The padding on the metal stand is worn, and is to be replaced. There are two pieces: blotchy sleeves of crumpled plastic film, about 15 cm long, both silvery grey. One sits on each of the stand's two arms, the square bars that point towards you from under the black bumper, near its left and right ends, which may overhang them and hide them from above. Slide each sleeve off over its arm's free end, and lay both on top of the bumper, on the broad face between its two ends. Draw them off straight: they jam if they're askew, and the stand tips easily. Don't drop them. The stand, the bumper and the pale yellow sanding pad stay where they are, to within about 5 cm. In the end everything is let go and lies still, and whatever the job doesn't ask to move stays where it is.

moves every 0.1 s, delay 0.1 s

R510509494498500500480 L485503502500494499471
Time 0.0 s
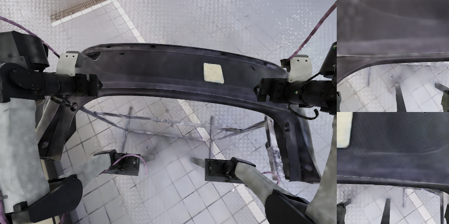C572 R587607300505586551600500491085 L424607312503587549600499495083

R521518487496500500480 L470506503500489498471
R528524482494500500490 L460509504500485497485
R526522480496498501500 L458512504500485496500
R522519480497496501500 L460512504501486495500
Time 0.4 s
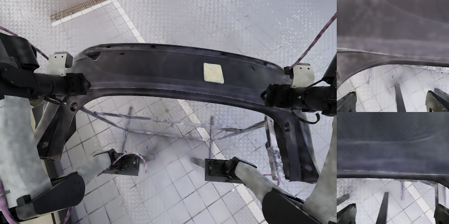C572 R597615294507590544599499486071 L411610312496587549599497513062

R521519480498495501500 L460511504502486495500
R512512486499494501500 L473507504502491496500
R510513486500494501500 L473508503502492496500
R511514485500495501500 L470509501502490496500
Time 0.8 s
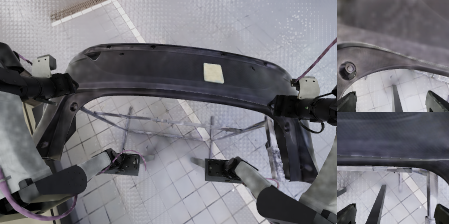C572 R604621289506591540599499487071 L399612312491587549596494527062

R516520479499496502500 L461511498502487496500
R512514484499496501500 L470510499502490496500
R510514484500495501500 L470510499503491496500
R511515483500495502500 L468510497503490496500
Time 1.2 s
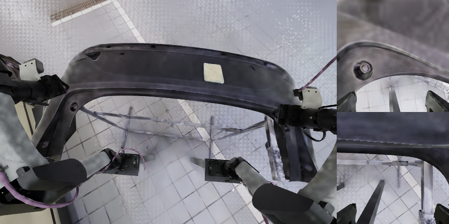C572 R610627282506593537599499486071 L388615310487587548591492540062

R514520478499497503500 L461512495503488495500
R510515483500496502500 L470511497503491496500
R508516483500495502500 L471511496503491496500
R508519481500495502500 L470510494504490496500
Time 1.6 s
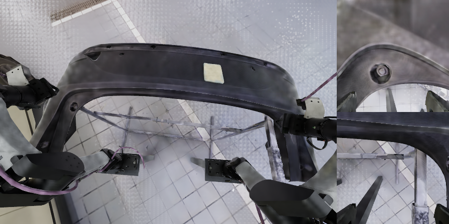C572 R615632276506593535599499486071 L378618307484586548586489549062

R511522476499497503500 L462512490505488495500
R507518483500496503500 L470511493504490496500
R506517483500496502500 L471512492505490496500
R506519480501496502500 L470511491505490496500
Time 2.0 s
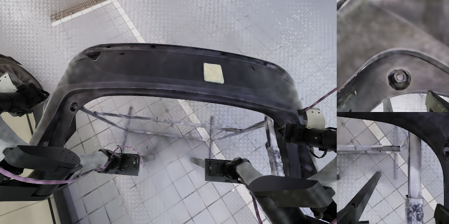C572 R620638268506594533599499485071 L367621303479586548579486559062

R508522474500497503500 L464513487506488495500
R505517481500496503500 L470512490505490496500
R504517482501495502500 L472511490506490496500
R503518479501496502500 L471511489507490496500
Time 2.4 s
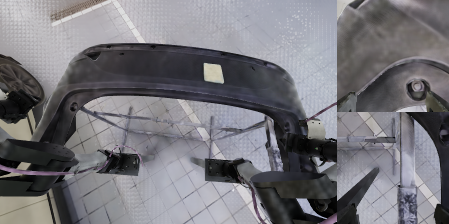C572 R624644260506595530599499484071 L357625298476585548571482568062

R503522473501497502500 L465513484507488496500
R501517480501497502500 L472513487506490496500
R500515484501496502500 L474512487507491496500
R499513485502496502500 L473512485508490497500
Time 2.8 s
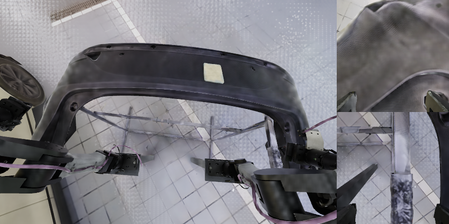C572 R627650252506596529599498484071 L347629292472583548561477576062

R499515481501497502500 L467514481509488496500
R497513486502497503500 L474513485508490497500
R496510490502497502500 L474513485509490497500
R495509491502497502500 L473512484510490497500
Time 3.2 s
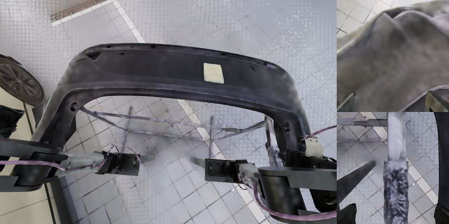C572 R628654245507596528599498484071 L338633285467581549551471581062

R494509490502498503500 L468513479511488497500
R494507493502498503500 L474512483509491497500
R494505498502498503500 L475511483510491498500
R493503502502498503500 L475510482512490499500
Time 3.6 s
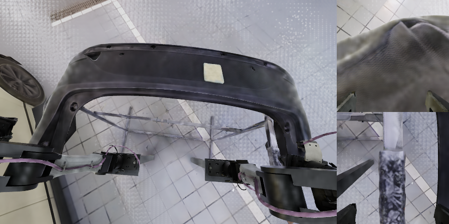C572 R629656242508596527599497484071 L329637277463578550540465584062

R492502503503498504500 L470513477513488498500
R491502503503498504500 L478512483511491498500
R491502503503499504500 L478512484512491498500
R491501503502499504500 L478511482514491499500
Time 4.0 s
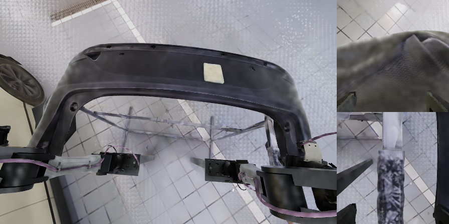C572 R629657242507596528599497485071 L322641269457574552530457585062

R492500503502500504500 L475512478515490499500
R494500502502500503500 L475517472517488498500
R497500501 L476518472518488498500
L480514478517490498500
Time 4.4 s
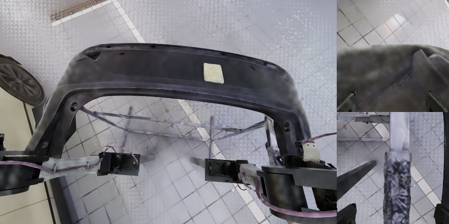C572 R627657243504595530599500485071 L314647258450567555516444582062

L481515477519490498500
L482516476521490499500
L487514481519492499500
L490518478521492498500
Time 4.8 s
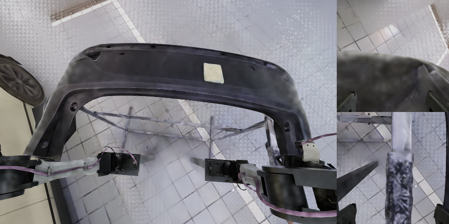C572 R627657243504595530599501486071 L309653249444559559504432573062

L491518478523493497500
L494513484519495498500
L499518482520495496500
L504520483523495496500
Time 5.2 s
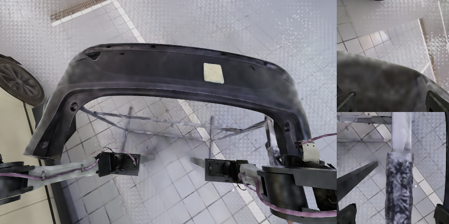C572 R627657243504595530599501485071 L308660242441550563496420560062

L509527482526495494500
L515533478528494492500
L520531481529495491500
L522527485529496493500
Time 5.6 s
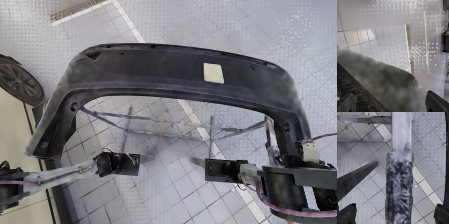C572 R627657243504595530599501485071 L313672234439540568482409537062

L515514493521499496500
L518514494521499496500
L521514494522499496500
L520513495519500496500
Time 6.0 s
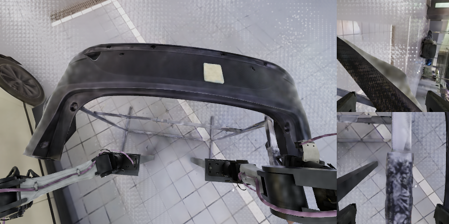C572 R627657243504595530599501485071 L317677232438531572477405521062

L523517494519499494500
L521512497517500495500
L522511498517501496500
L520511498516501496500
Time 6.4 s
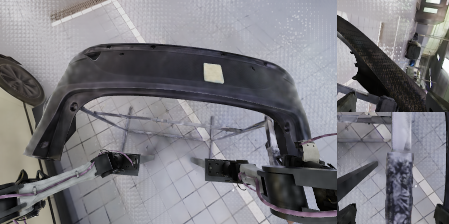C572 R627657243504595530599501485071 L323683229437525574470405506062

L518509499514501496500
L516506501512501497500
L514504502511501498500
L513505501510501498500
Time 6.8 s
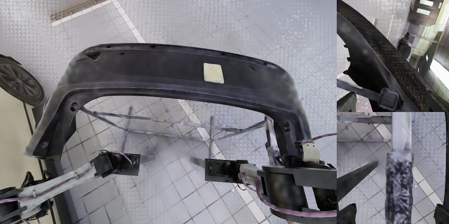C572 R627657243504595530599501485071 L327686229436520575467406497062

L513505501510501498500
L513505500509501498500
L513505501509501497500
L511504502508501498500
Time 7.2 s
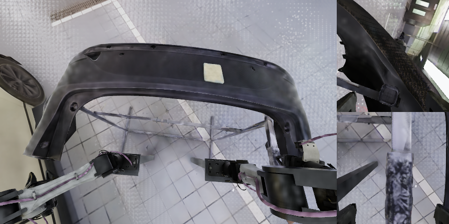C572 R627657243504595530599501485071 L329688228436517575465407492062

L509503503506502498500
L508502503505502499500
L507501502505502499500
L506500502505502500500
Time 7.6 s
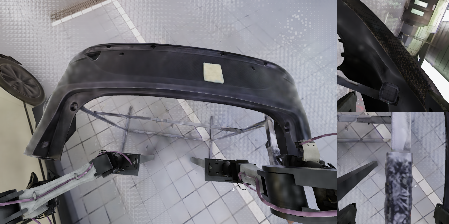C572 R627657243504595530599500485071 L330688228436517575465407491062

L506501502505502500500
L505501502504501499500
L504500501
L502499501
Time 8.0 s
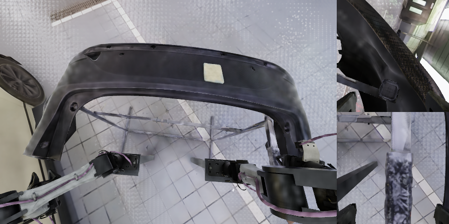C572 R627657243504595530599500485071 L331688229437514576464407488061

hold
hold
hold
hold
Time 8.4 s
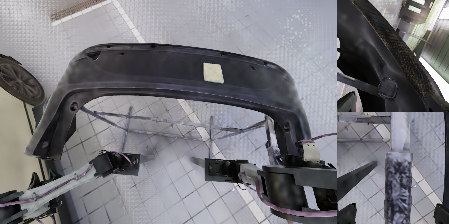C572 R627657243504595530599500485071 L332688229437514576464408487061

hold
R501508503499500500494 L501502514500502500500
R502516505500500500494 L502503527500503501500
R503525507 L503503539501505501500
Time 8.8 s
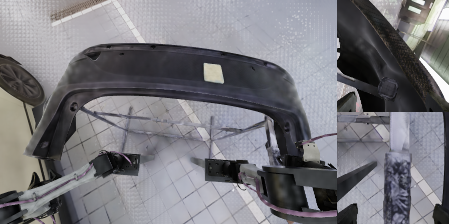C572 R628659243505595530599499486065 L333689233438513578463408486061

R500531509 L501502546501506502500
R500525509 L497500533499503503500
R501524509 L496495530499502504500
R502524509500502500500 L496493528499502504500
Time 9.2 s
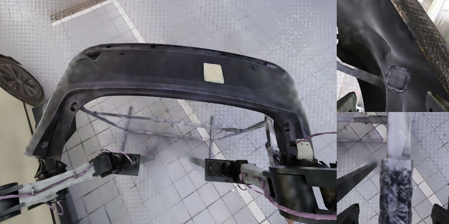C572 R629666245505595530599500486065 L336689246445510583462409486061

R499522508 L496494522499501503500
R499521507 L496494523499501503500
R499518506 L495494520499500502500
R498518506 L496495519499500502500
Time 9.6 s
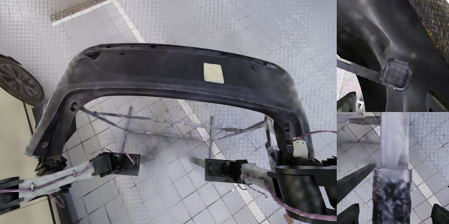C572 R630670247505595530599499485065 L336687253448509585463408487061

R496514505 L495497514
R496512504 L495498511
R495511504 L495499509498498501500
R493512504 L496500510
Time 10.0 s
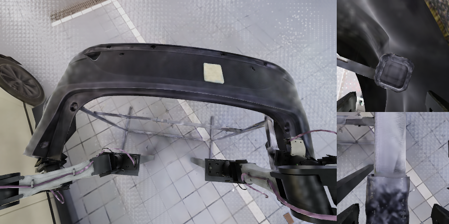C572 R631673247506595531599498485065 L336686257449508586463408487061

R493512503 L495499511
R493511503 L495499508
R493511503 L494498507499498502500
R492511503500502502500 L494498507499498502500
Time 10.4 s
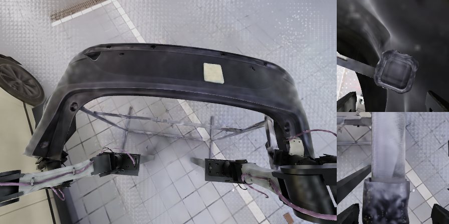C572 R631675248506595531599498485065 L337686260450509586463408487061

R492511503 L494498508
R492509502 L495499506
R493507502 L496499505
R492506502 L497500504
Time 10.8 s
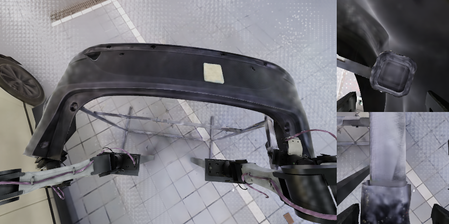C572 R632676248507595531599498484065 L336685261449508586462408487061

R491506502 L497500504
R491506502499500503500 L497500504
R492505502 L498500503
R496503501 L499500503
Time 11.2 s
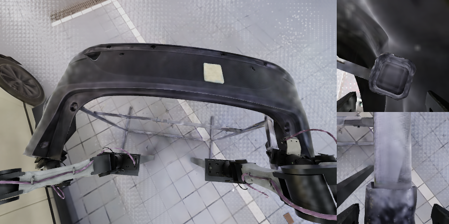C572 R630677249506595531599499484065 L335685261448509585463408487061

R498502500 L500500502
hold
hold
hold
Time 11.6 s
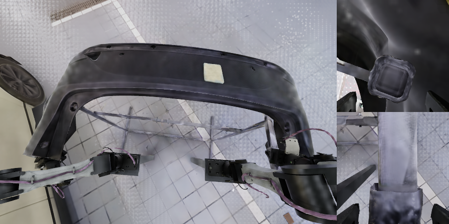C572 R629677249505595530599500484065 L335685261448509585464408487061

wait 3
L498501506500501501495
L496501510500501501495
L495502512500501500495
L492500508
L491500510
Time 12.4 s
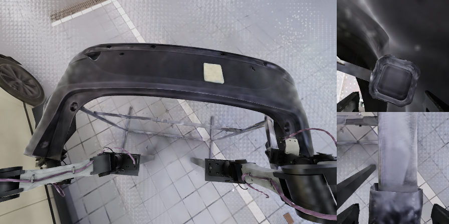C572 R629677249505595530599500484065 L335686263449508585465407488055

L490501512
L491501512
L493500507
L492500504
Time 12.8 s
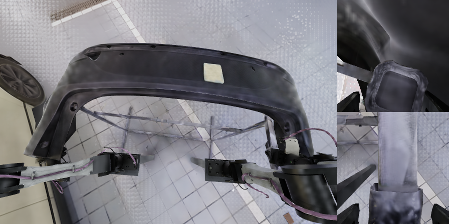C572 R629677249505595530599500484065 L334686269452508587465407490055

L490500497501496499500
L489500494501495499500
L489500492501495499500
L490500492500495498500
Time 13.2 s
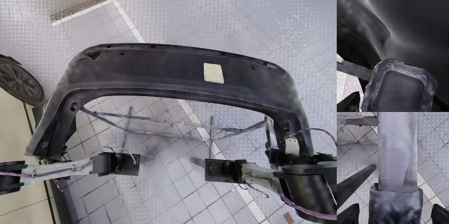C572 R629677249505595530599500484065 L334686270452508588466407490055

L490500492500495498500
L490500492500495498500
L491500492500495498500
L494500494500497498500
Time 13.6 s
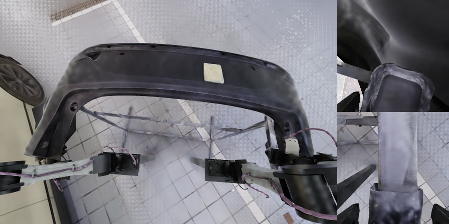C572 R629677249505595530599500484065 L332687270450508586466407489055

L497500496
L498499497
L499499497
L499499497
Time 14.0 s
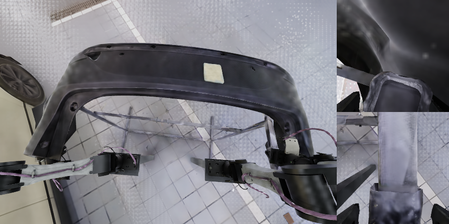C572 R629677249505595530599500484065 L332687270450508586465407489055

L499499498
L499499498
hold
hold
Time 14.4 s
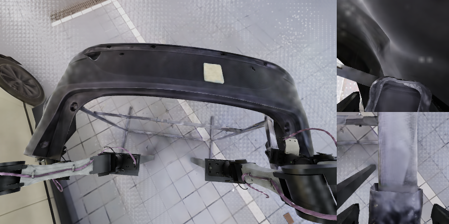C572 R629677249505595530599500484065 L332687269450509586464407488055

hold
hold
hold
R500500500500500500460 L500499500500500501495
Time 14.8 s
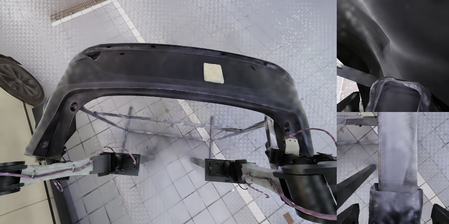C572 R629677249505595530599500484065 L332687269449509586464408488055

R500500500500500500460 L500499500500500501495
R500500500500500500460 L500499500500500500495
R500499500500500500461 L501500501500500500495
R500499500500500500461 L501500501500500500495
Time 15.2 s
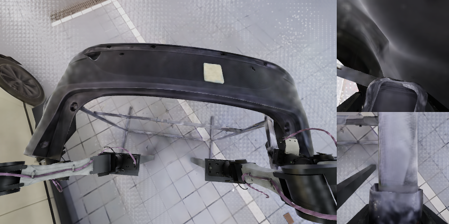C572 R629677249505595530599500484041 L331686269449509586465407488048

R500500500500500500461 L501501501500500500495
L502502501501500499495
L502502501501500499495
L502502501501500499495
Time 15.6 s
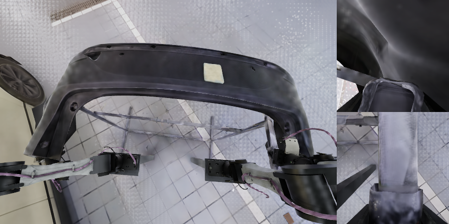C572 R629677249505595530599500484040 L331686269449508586465407488045

L502502501500500499495
R499500498 L502502499500500500508
R499500496 L501502497
R499500493 L501502494
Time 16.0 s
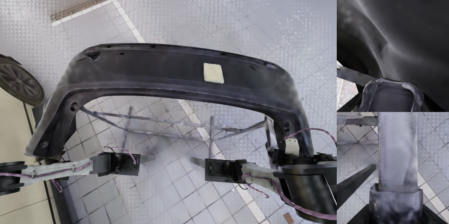C572 R629677249505595530599500484040 L331686269449508586465407488044

R498501491 L500502491
R497500488 L500503488
R496500485 L499504484
R496500480 L499505482
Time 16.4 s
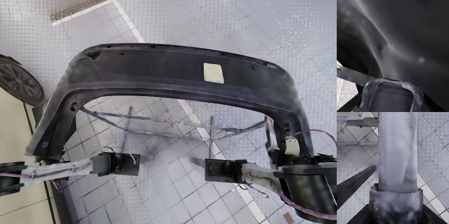C572 R630677248505594533599500484040 L331686267449508585465407488044

R495501477 L499506481500499499500
R493500480 L499506482499499500500
R492500483 L499505487499499500500
R492500481497499501490 L499505489
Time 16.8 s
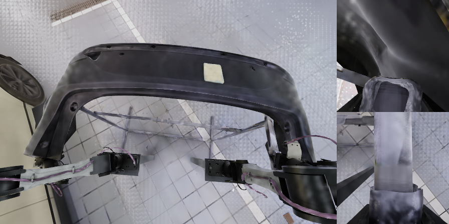C572 R630677244506594533599499483040 L331687263447509584464407487044

R492500483 L499505488499499500500
R492500483497500502490 L499506486
R492500483497500502490 L498506486499498499500
R492500485497500502490 L498505488
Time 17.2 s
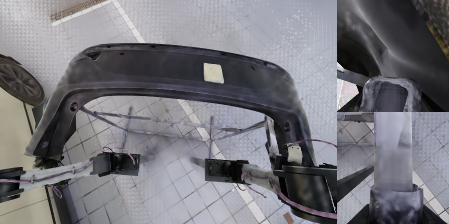C572 R629676242506594534599499484040 L330687261447509584465407488044

R493501485496500502490 L499505490
R493501489496500502490 L499505491499498498500
R494500491497500502490 L498505491499498498500
R494500491497500502490 L498505491500498498500
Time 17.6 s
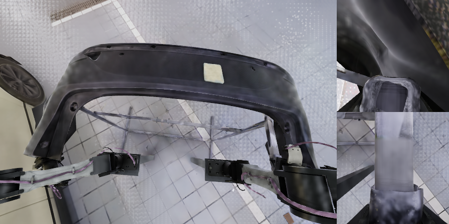C572 R629676240506594534599499484040 L330687260447509584466407489043

R494500491497501502490 L498504492500497497500
R494500492497501502490 L499504493500498497500
R495501494497500502490 L499504493500497498500
R496501496 L498503494500497498500
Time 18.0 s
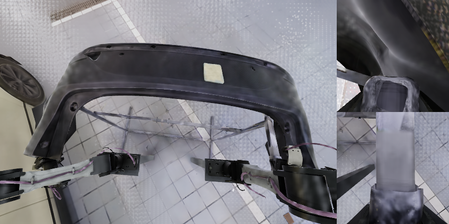C572 R628676239506594532599499484040 L331687260448509585466407489043

R497501498 L498503495500497498500
R497501498 L498504496500498498500
R497501498 L498503496500498498500
R497501498 L498503497
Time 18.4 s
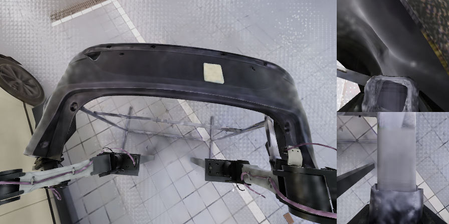C572 R628676239506595532599499484040 L331687259447509585466407489043

R497501498 L498502497
R497501498 L498502498
R497501499 L498502498
R498501499 L498502498
R498501499 L498502498
R498501499 L498502498
R498501499 L498502499
R498501500 L498502499
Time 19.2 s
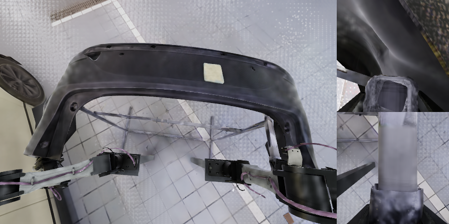C572 R628676238505595531599500484040 L331688258447509584465407488043

R498501500 L498502499
R498501500 L498502499
L498502500
L498502500
L499502500
L498501500
L498501500
hold
R498501496 L498502496499498499500
R498500492 L497503492499497499500
R497499487 L496503486499496499500
R496499482 L495504481498494499500
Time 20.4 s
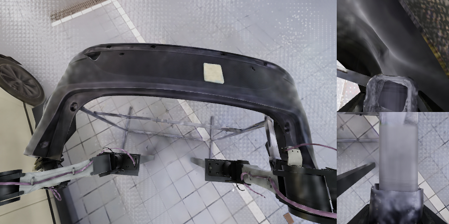C572 R628676238505594532599500484040 L330688258447509584466407489043

R497498478 L494505474498493499500
R496498474 L493507467498491498500
R495497471497500501490 L493508462498491498500
R495497470497500501490 L494508463499493498500
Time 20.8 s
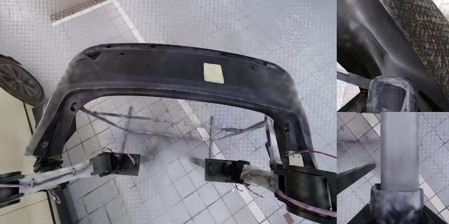C572 R627675232506594534599499484040 L328690249439513579463408487043

R495497470497500501490 L498503477499501502508
R495497470497499502490 L500496492500508506500
R495497470497499502490 L501494497500512508500
R495497470497498502490 L504493497501512508508
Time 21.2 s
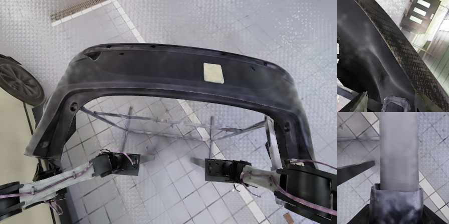C572 R626674224506594534598500483040 L325694236433519572459410485041

R496498477497498501490 L505490502501512509500
R496498478497498501490 L507490506502513509500
R497498478496498501490 L506488509503514510508
R496497477496500502490 L504486507503514511500
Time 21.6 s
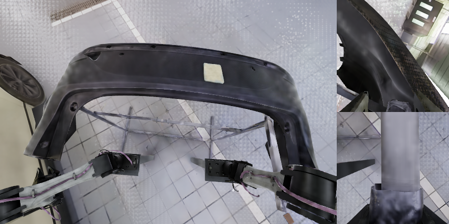C572 R625674220506594534599499484040 L325696232433521572457411486040

R497498480496499502490 L504486507503513511500
R502496489 L506487510503512510508
R511494494503498495490 L506487511504512510500
R519492494504499491490 L505487510504512511500
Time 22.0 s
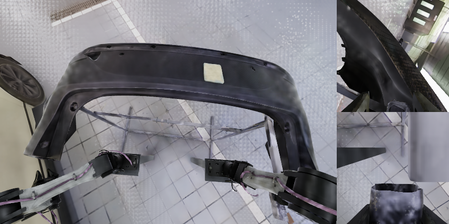C572 R618675213495596527598510483040 L325696229434521572457411486038

R524491493504499489490 L503486508504512511508
R525491494504499488490 L503485509503512511500
R526492497504499488490 L503485513504512511500
R526493500504500488490 L504484516504512511508
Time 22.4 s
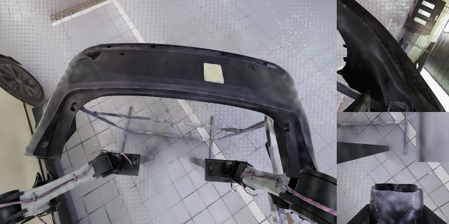C572 R617674211494596527598511484040 L325697226434522572456411487036

R527493501504500488490 L503483516504511512500
R527493502504500488490 L503483516504511512500
R527493502504500488490 L502482516504511512508
R527493502504500488490 L502482515504511512500
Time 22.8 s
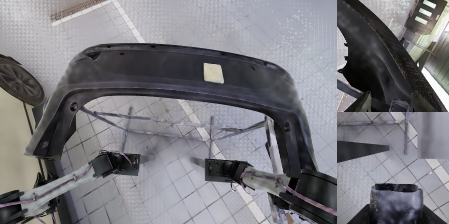C572 R618674210495596527598510484040 L325697227435521573457410488034

R525494503504500488490 L502483515504510511500
R521496504504500490490 L502486512504508509508
R515498505504501492490 L503489511504507507500
R511498504504501494490 L503492508503505504500
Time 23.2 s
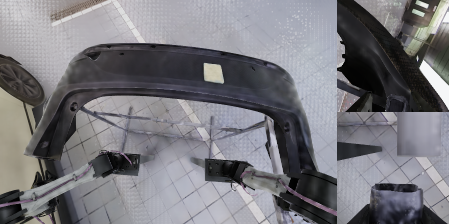C572 R622673210502596529599502484040 L325694229438515577464408489032

R506499503503501497490 L502495504503503502508
R503499503 L501497501
hold
L500500500500500499508
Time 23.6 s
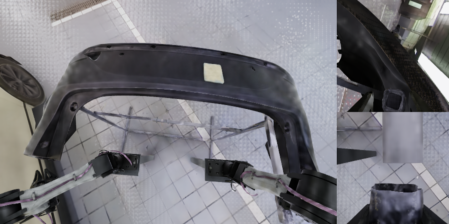C572 R624673211505595531599500484040 L326693230440512579466407488031

hold
hold
L500501499500499499508
hold
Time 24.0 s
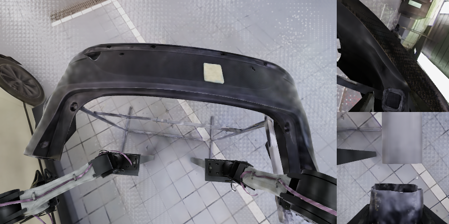C572 R624673211505595531599500484040 L326693230440512579465407487029

hold
L499501499500499499508
hold
hold
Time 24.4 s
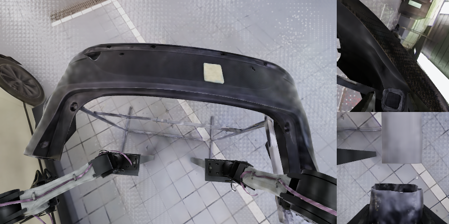C572 R624673211505595531599500484040 L326693230440512579465407487027

L500501499499499500508
hold
hold
L501501500500500500508
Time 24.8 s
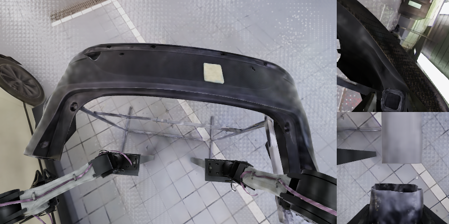C572 R624673211505595531599500484040 L325693230439512579465407487026

hold
hold
L501501501500500500508
hold
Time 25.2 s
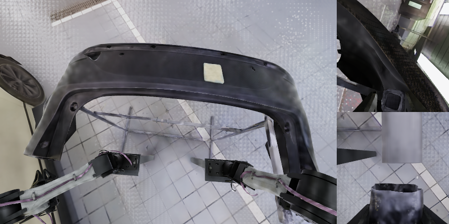C572 R624673211505595531599501483040 L326693230439512579465407487024

hold
L500500500500500500508
hold
hold
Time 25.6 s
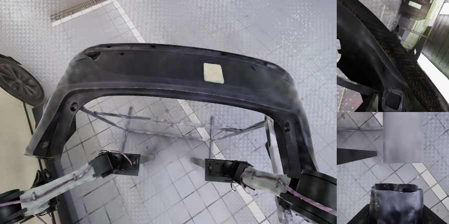C572 R623673211504595531599501483040 L326693230439512579465407487022

L500500500500500499508
hold
L508496510499500501535
L515492521498500504536
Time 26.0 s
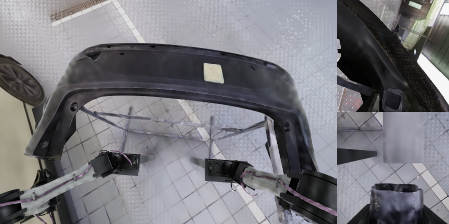C572 R623673211504595531599501483040 L326693230439513579464407487036

L520487532496501506520
L514477535494501511500
L500473521493500513500
L494471518492499515500
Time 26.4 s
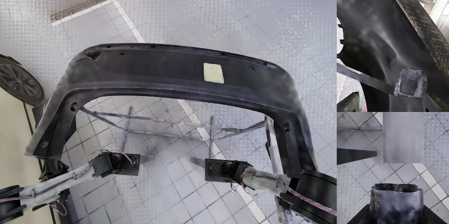C572 R623673211504595531599501483040 L337694243442513580462408488056

L492472519492498516500
L494474524492499515500
L492476526493499515500
L490479515494498514500
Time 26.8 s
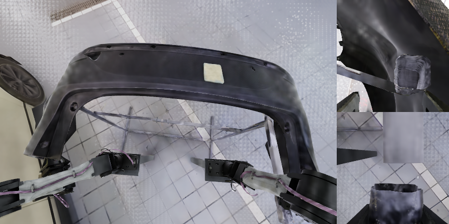C572 R623673211504595531599501483040 L337691252441512580471404494056

L487482510495497512500
L487487510496498510500
L489490510497499508500
L489494509498499506500
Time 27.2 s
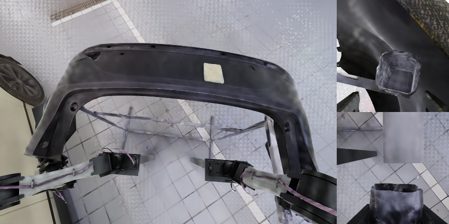C572 R623673211504595531599501483040 L335688255440511579478403497056

L489496505498498504500
L488498505499498504500
L490497505499499503500
L490497505499499503500
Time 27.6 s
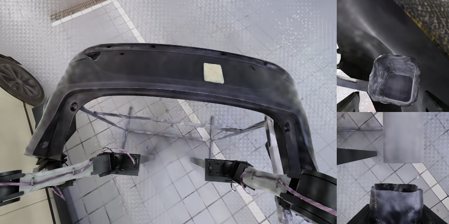C572 R623673211504595531599501483040 L333688257440511579479402497056

L491497505499499503500
L491497504499499503500
L492498504499499503500
L492498502499498502500
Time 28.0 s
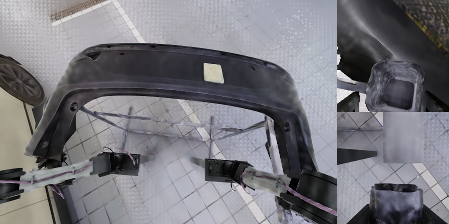C572 R623673211504595531599501483040 L331688259440511579479402498056

L493497501499498503500
L494496501500499503500
L495496500500499503500
L495496500
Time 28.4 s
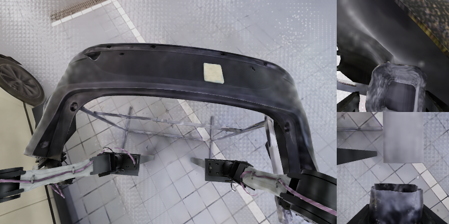C572 R623673211504595531599501483040 L331689259439511579479402497056

L495496500
L495496500
L496497500
L498498500
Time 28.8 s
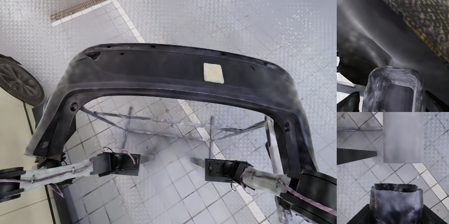C572 R623673211504595531599501483040 L330688259439510578481402497056

hold
hold
hold
L499501501500500500495
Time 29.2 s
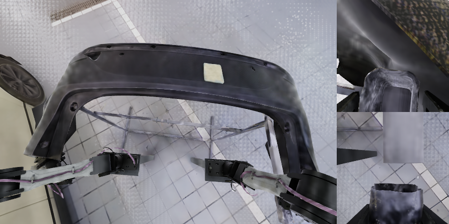C572 R623673211504595531599501483040 L329688259438510578482402498056

L497501502500500500495
L498501501500500500494
L499500500500500500494
L500500499500500499494
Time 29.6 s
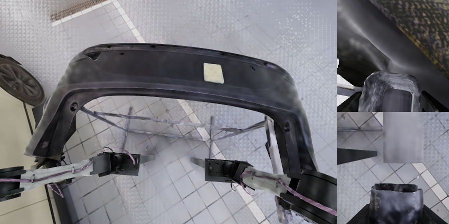C572 R623673211504595531599501483041 L329688260438509578482402498048

L500500499500500499494
L500500499500500499494
L500501499500500499494
L500501499500500499495
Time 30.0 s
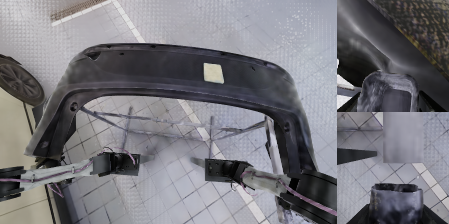C572 R623673211504595531599501483041 L329688260438509578482402498045

L500501498500500499507
L500501496
L499502493
L499502491
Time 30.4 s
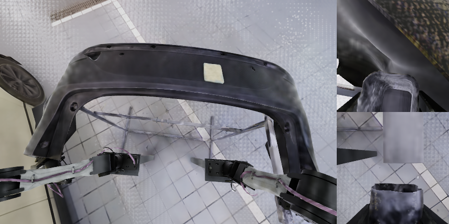C572 R623673211504595531599501483041 L329688260439509579482402498045

L499503487
L498504483
L498504481
L498504481
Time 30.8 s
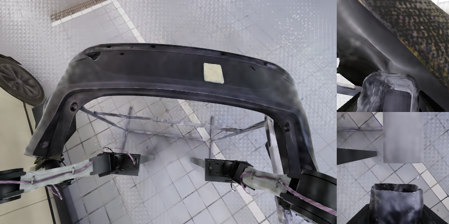C572 R623673211504595531599501483041 L328688256439510579481402497045

L499503486
L500503487
L500503489
L500503488
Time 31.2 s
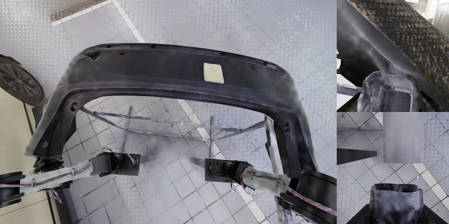C572 R623673211504595531599501483041 L328689253439510579481402497045

L500503488
L500503488
L500503488
L500503490
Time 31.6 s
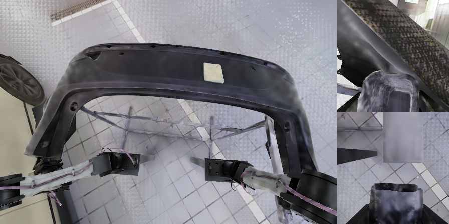C572 R623673211504595531599501483041 L327689250439510578481402497045

L501502494
L501502497
L502502498
L502501498
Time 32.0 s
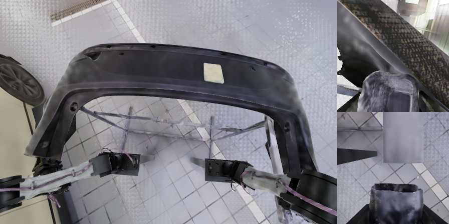C572 R623673211504595531599501483041 L327690249439510578481402497045

L502501498
L502502498
L502502499
L502501500
L502501500
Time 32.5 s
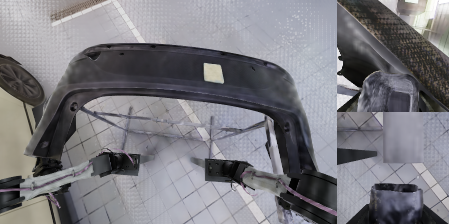C572 R623673211504595531599501483041 L327690248439510578482402498045

hold
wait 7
L500502498
L500502496
L499502492
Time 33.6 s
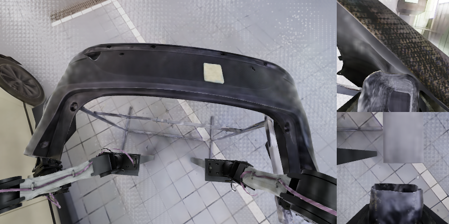C572 R623673211504595531599501483041 L327690248439509579482402498045

L498503489
L497504485
L495505482
L495505480
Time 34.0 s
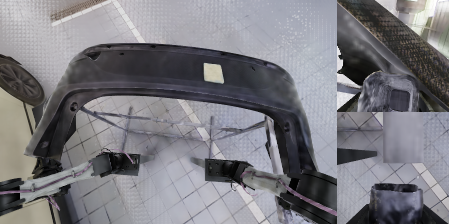C572 R623673211504595531599501483041 L327690245440509579482402497045

L494506479
L494505480
L493505480
L493504481
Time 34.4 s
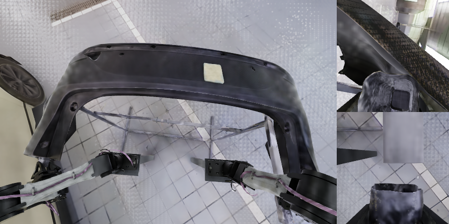C572 R623673211504595531599501483041 L326692238439509579481402497045

L493504481
L495500489
L496499491
L496498493
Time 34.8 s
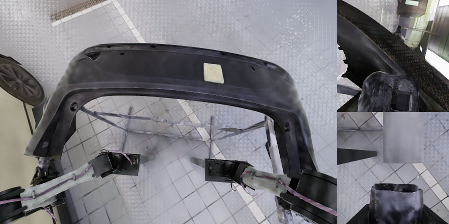C572 R623673211504595531599501483041 L326694233438510578480402497045

L495497492
L495497491
L496497492
L496497493
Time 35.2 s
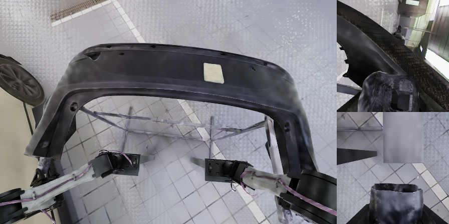C572 R623673211504595531599501483041 L325694231438510578480402498045

L495496493
L495496494
L496496496
L497496498
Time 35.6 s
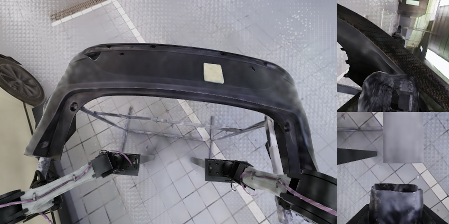C572 R623673211504595531599501483041 L325695229438511578480402498045

L497495499
L496495499
L495494499
L495494499
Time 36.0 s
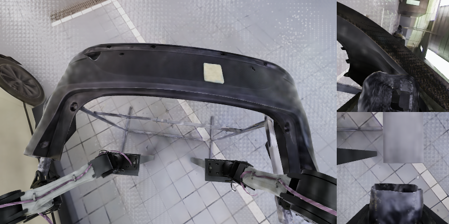C572 R623673211504595531599501483041 L325695229438511578480402498045

L496494499
L498496500
L499497501
L499498501
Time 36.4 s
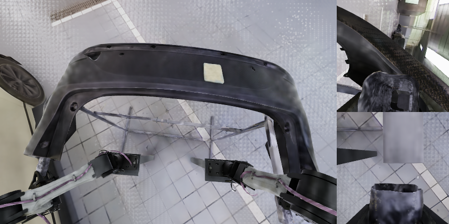C572 R623673211504595531599501483041 L325694228439510578481402498045

L499498500
L499498500
L499498500
L499498500
L499498500
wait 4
R500497498 L501501496499499500490
R501494497499500500490 L503503492499498500490
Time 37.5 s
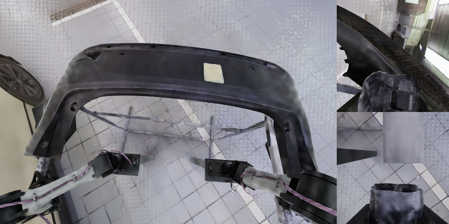C572 R623673211504595531599501483041 L325694228439510579480402497044

R501489496498501501490 L506507486499496500460
R501484495497502501490 L510511479499494499460
R501478495496503502490 L514514471499492498460
R500474496495504503490 L518517468500491497490
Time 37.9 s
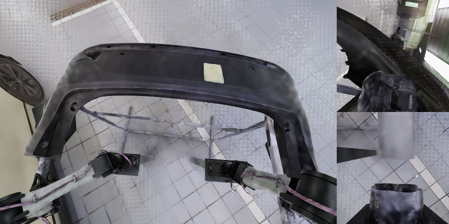C572 R625668209505596528598500483041 L327695222434511575479402496043

R500471500495504504490 L519512464502490495490
R499469504495504505490 L518506462504490493490
R496477505497504505490 L514503473504493494490
R496475510497505505490 L506485476505494493490
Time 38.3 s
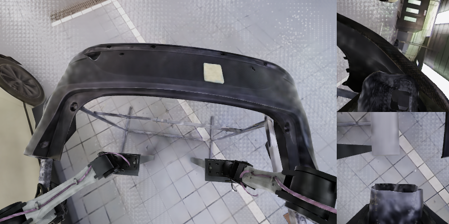C572 R627660210504597524598501481041 L332697210427512567474404490043

R496473515497505506490 L499468477506495491490
R499471520497504505490 L492454478505496491490
R500473521497505505490 L488448480504497491490
R497477521498505505490 L490453486505497490490
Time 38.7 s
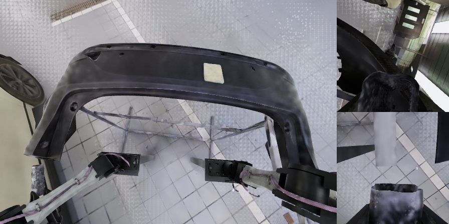C572 R629653216502597522598503481041 L329685204426513566471406486043

R496484514499505505490 L496473494505497489490
R497485515499505504490 L497477500505497487490
R498486517499505503490 L495473504504498487490
R500484523498504503490 L491462505503498487490
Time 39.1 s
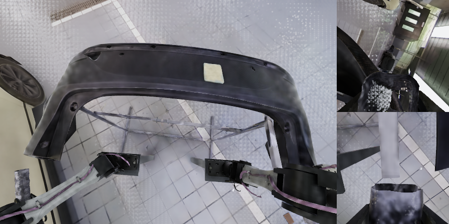C572 R629649222498597522598507479041 L328676203426516565462410480043

R499486516498504502490 L491466503501499491490
R499486516498505502490 L493467510501499490490
R498487518499505502490 L496471515502499488490
R500486524499504502490 L497468520502499486490
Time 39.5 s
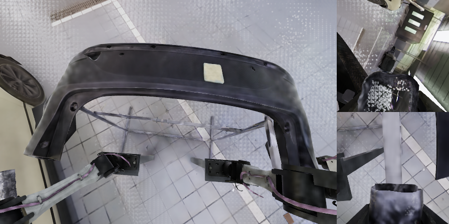C572 R629645229496598522597509478041 L325664205427520566457412479043

R500488518499503501490 L497473515501500489490
R499489518499504501490 L499474519499500488490
R499489520500505501490 L501477523499501487490
R499488526500504501490 L504475531499501485490
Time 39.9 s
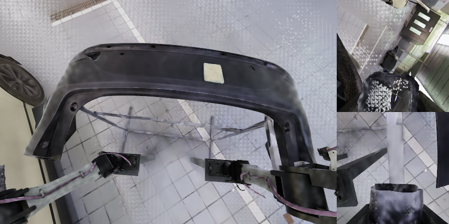C572 R629643236494598521597511479041 L324654211431526567449417479043

R500490519500504500490 L503479525498501488490
R499490520500505501490 L506481526497502488490
R498490522500505501490 L508485528497502487490
R499489528501504501490 L511485535496503486490
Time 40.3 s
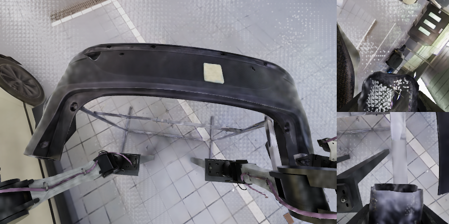C572 R629640244493598520597511478041 L326646222437534570439423483043

R499492521501504501490 L510488529496503489490
R499493520501505501490 L512489530496503489490
R498493522501505502490 L514491530495503488490
R498492528501504502490 L517491535495504486490
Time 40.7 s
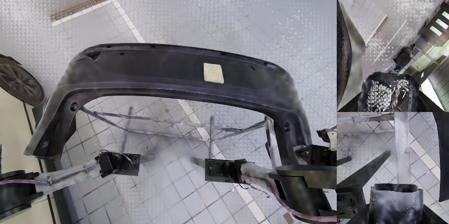C572 R628638250493598520597512477041 L328642231444540572433427488043

R499494522501504501490 L514492528495504489490
R499494522501505502490 L516492529495504489490
R498494523501505502490 L518494529495504489490
R498492528501504501490 L521492534494505488490
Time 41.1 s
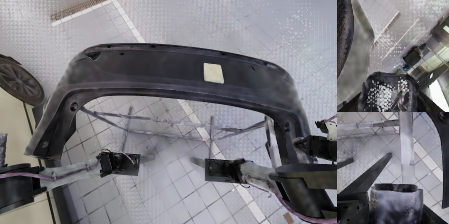C572 R627636257492598519596513477041 L332639241452547574426433495043

R498495522501504501490 L518493528495504490490
R498495522501505501490 L520494528495504489490
R498495524501505501490 L521494527494504489490
R497493529501505501490 L524493532493505488490
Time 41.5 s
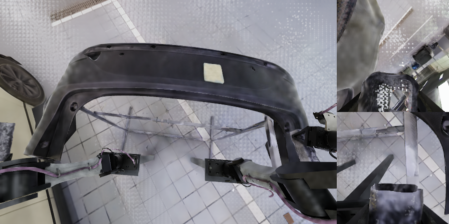C572 R625634266492598519596513476041 L338636253463554576420441503043

R499494522501504501490 L520493525494505491490
R499495522501505501490 L522493525494505490490
R498495523501505501490 L524494525494504489490
R496494529502504500490 L528493530493505488490
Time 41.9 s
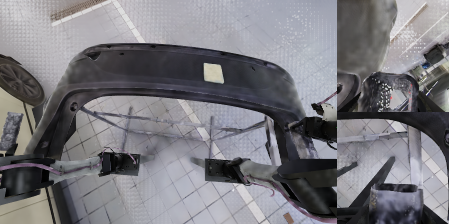C572 R624633272491598519596513475041 L343634261472558576416446510043

R498495523502504500490 L524493524494504491490
R498495523502505500490 L525493522494504491490
R498495525502505500490 L526494523493504490490
R496494530502505499490 L530494527493506489490
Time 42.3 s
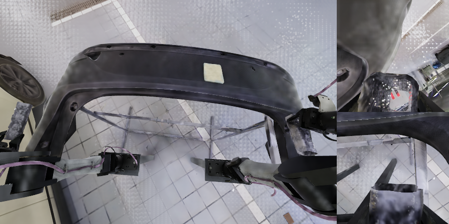C572 R622631279491598520596514474041 L350631271482562576413453518043

R498495524502505499490 L525494522494505491490
R499496524502505499490 L526494520494504491490
R500496525502505499490 L529494521493504490490
R498496531502505499490 L532493526492505490490
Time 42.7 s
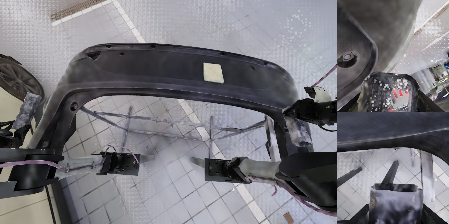C572 R619630286491598520595514473041 L357629280493566575412460526043

R500497524502504498490 L527494520493504492490
R500497524502505498490 L527494518493504492490
R499496526502505497490 L529495518493504491490
R498495532502505497490 L533494522492505490490
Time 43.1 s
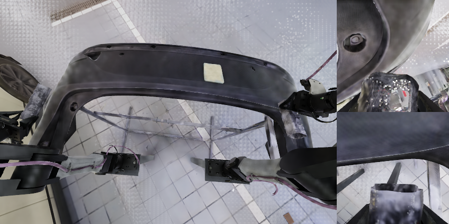C572 R616629293491597521595515471041 L365626289503568573412467534043

R500497525502504497490 L529495517493504492490
R502498524502505497490 L529495515493504492490
R501499525502506497490 L531495516493504491490
R498498532503505496490 L535494521492505491490
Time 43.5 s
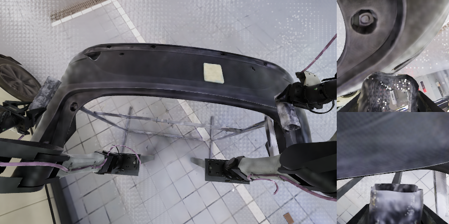C572 R612628301491597521594515470041 L375623298515570570413476543043

R500498526503504496490 L529496516493504492490
R500499526503505496490 L529496514492504492490
R501499527503505496490 L531496514492504492490
R498499533503505496490 L535496518491505491490
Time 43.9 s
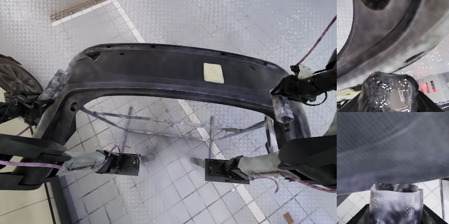C572 R609628308492597521594514468041 L384621306525571566416482551043

R500499528503504496490 L529499514492504492490
R500500527503505496490 L528501512491503492490
R499501527503506496490 L529502514490504491490
R496501532504505496490 L534503518489505490490
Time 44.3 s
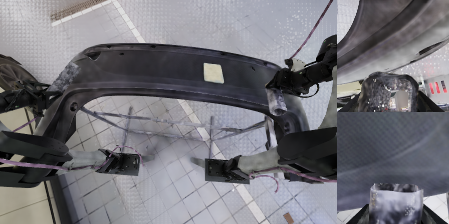C572 R606628313493597521593514467041 L393618311532571562418488556043

R499501527504505496490 L528504514490504491490
R499502528504505496490 L527507512490503491490
R499502529504505496490 L529507513489504491490
R495504533504505496490 L535507518489505491490
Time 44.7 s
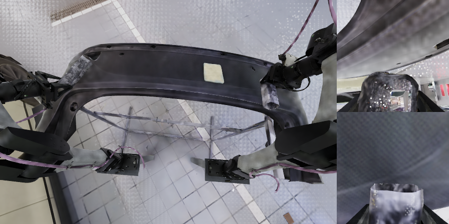C572 R602630320495597522593513465041 L404617319543572555423496564043

R498504528504505496490 L529507514490504492490
R498505527504505496490 L528509512489504492490
R498505528504505496490 L529510513488504492490
R495506532504505496490 L535510516487505492490
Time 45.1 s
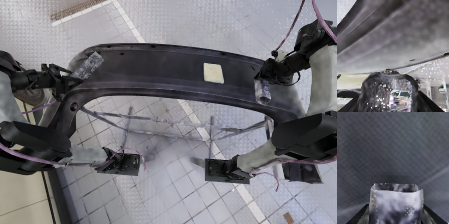C572 R598632326496598522592512463041 L414618325551572548428504570043

R497505528504505496490 L530510511489504493490
R498506526504505497490 L527511509488503493490
R499505524504505497490 L523512507488502494490
R499506525504505497490 L523513508488503494490
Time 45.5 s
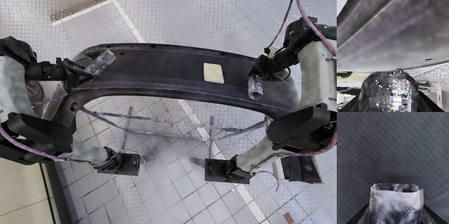C572 R594634331497598521591512461041 L423619329557572540433512573043

R499506524504504497490 L523514507489503495490
R501504519504503497490 L515511503491501496490
R503502518504503496490 L512510501491500497490
R504502517504503496490 L510509502492500497490
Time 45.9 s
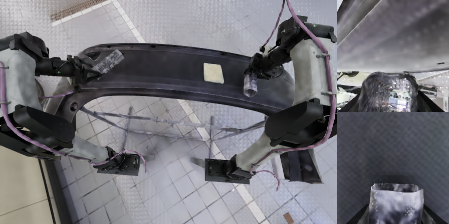C572 R592636334497598521591512460041 L428621331560572535436517575043

R503502517504503497490 L510510502492501497490
R503503516504503497490 L509511502492501497490
R503503516504503497490 L509511501492501498490
R503502516504502497490 L509510501492501498490
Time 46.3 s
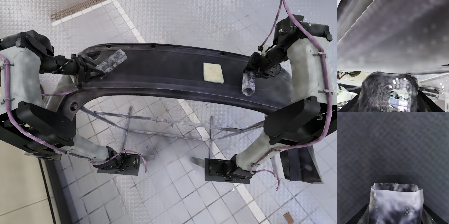C572 R591637335497598521591511459041 L430622333561572532437520575043

R503503516504502497490 L509510501492501498490
R504502515504502497490 L506509499493500498490
R505501513504502497490 L504509497493500498490
R506500512504502497490 L502508496494499498490
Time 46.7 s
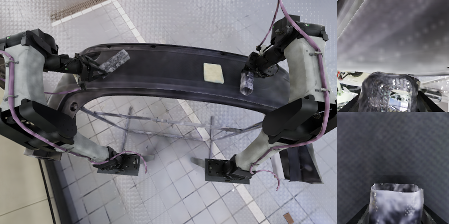C572 R590638336497598521590511459041 L432622334562572530438521576043

R506499512504502497490 L502507496494499499490
R506499512504502497490 L502508496494500499490
R506500512504501497490 L502507496494500499490
R505500510503501497490 L502507497494500499490
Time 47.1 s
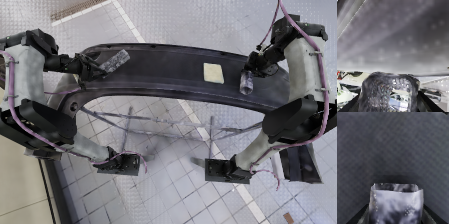C572 R591637338499597523590511458041 L432623334563573529438523575043

R504500507502501498490 L501506497495500499490
R502499504 L500503498
hold
hold
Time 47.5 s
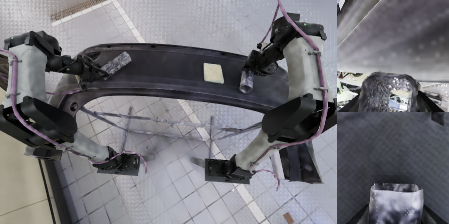C572 R592638339501597524590510457041 L433624333564573526439527575043

hold
hold
hold
hold
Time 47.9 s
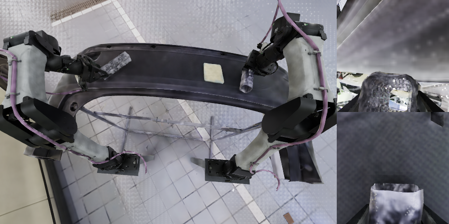C572 R592637340501597524590510457041 L433624333563573526439526574043

R499504498 L499504500500500501490
R498508498 L500506499499500502490
R498512497 L500509498498500503490
R497512495 L501510498498501503490
R498508496 L501510498498501502490
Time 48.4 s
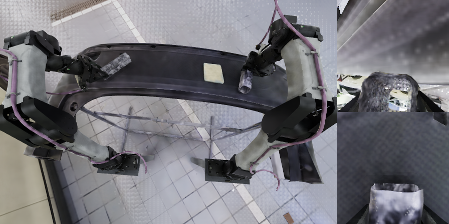C572 R591642339500597522590509457041 L433625332561575524438526574042

R498504497 L500510499498500502490
R498503497 L500512499498500502490
R498500496 L500511499
R498497496 L500509500
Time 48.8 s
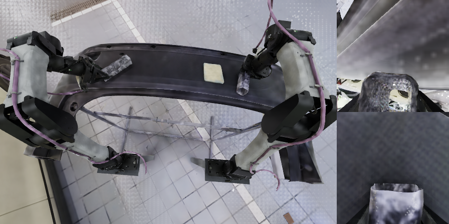C572 R591644339500597523590510457041 L433627332560576523438527574042

R498498496 L500508500499500501490
R498499496 L500507500
R498499496 L501507500
R498499496 L501507500
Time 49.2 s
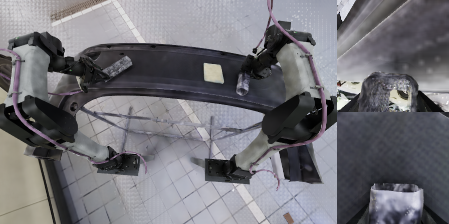C572 R591644339501597523590510457041 L433627332560577522438527574042

R498499496 L501507500
R498499496501499500521 L501506500500500500519
R498500496500499500521 L501505500500500500519
R498501496500499501520 L501504501500500500517
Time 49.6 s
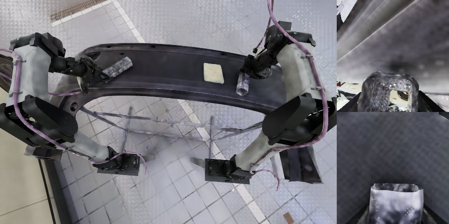C572 R591644339501597524590510457060 L433629332560577522438527574060

R500498498 L500501501
R501496499
R502495500
R501496500
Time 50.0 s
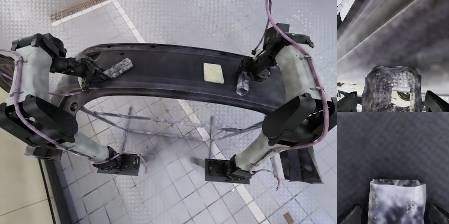C572 R590644338501597524590510458061 L433629332560577522438527574060

R501498500
hold
hold
hold
R500496500500500500511 L499496499500500500512
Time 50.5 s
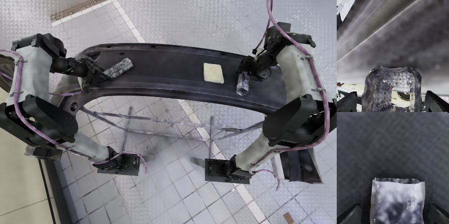C572 R590644338501597525590510458061 L433629332560577522438527574060

R500492499499500500511 L497492499501500500512
R501484497499500500506 L494484498503498501506
R501476496 L492476497506497501500
R500469492 L488466495510495502500
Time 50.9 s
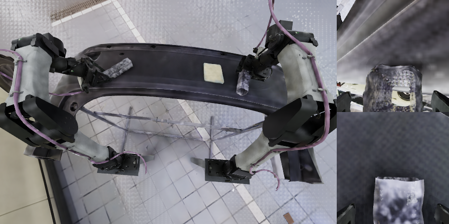C572 R590640339501597526590510458072 L433628332560577523438527574071

R500466487 L483456492513493503500
R499462482 L480449490515492503500
R498461478 L480447488516491503500
R497463474499501500500 L480452486515491502500
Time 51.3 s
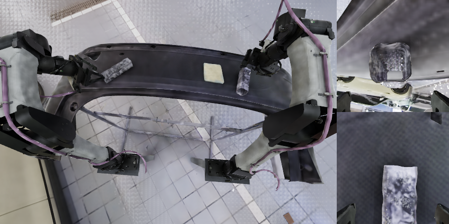C572 R590629337501596527591511459072 L426618330554576536431515571071

R496465472501501500500 L481456485514491502500
R496472474502501500500 L483462486512492502500
R496478478502501500500 L486467488510493502500
R498492486 L493475492508496501500
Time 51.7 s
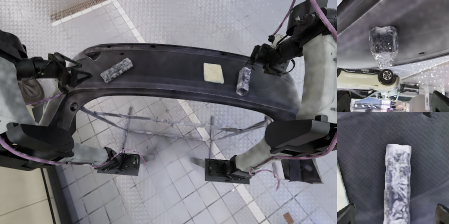C572 R588617329502595532591512459072 L420610326548574548424507565071

R500502492497501500500 L498481496506498500500
R501506496496501501500 L501485498505500500500
R501507497496501501500 L501486498505500500500
R501506498497501501500 L501486498505500500500
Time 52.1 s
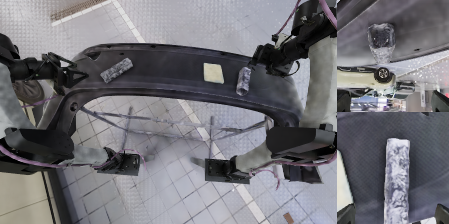C572 R588616328502595532591512459072 L419608325547573550423506564071

R501506499497501500500 L501486499505500500500
R501506499 L501487499504500501500
R501505500 L501490499503500501500
R501505500 L501495499
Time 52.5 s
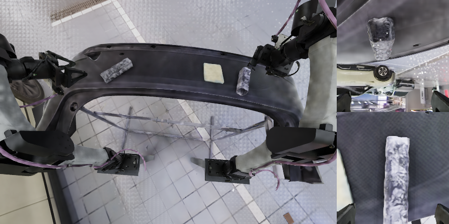C572 R588616327502595531591512459072 L419605325546571552423503564071

R501505501
R502503501 L499502500
R501502501 L499502500
L499502500
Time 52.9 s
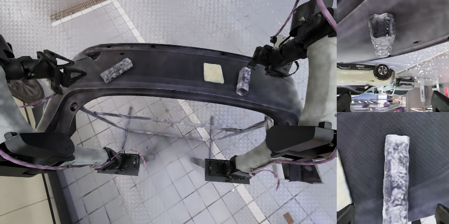C572 R588618327501596530591511459072 L419605325546571553423503564071

L499502500
L499502501
L499502501
hold
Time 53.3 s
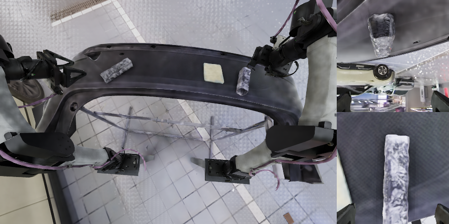C572 R588618327501596530590511459072 L419605325546571553423503563071

hold
hold
hold
hold
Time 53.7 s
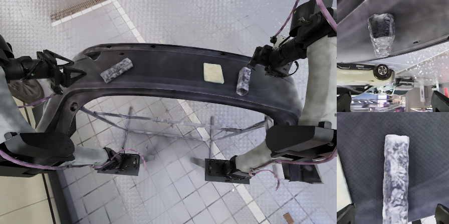C572 R588618327502596529590511459072 L419605325546571553423503563071

hold
hold
hold
hold
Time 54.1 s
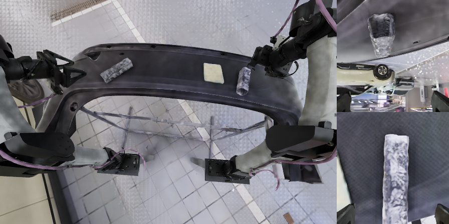C572 R588618327502596529590511459072 L419605325546571553423503563071

done
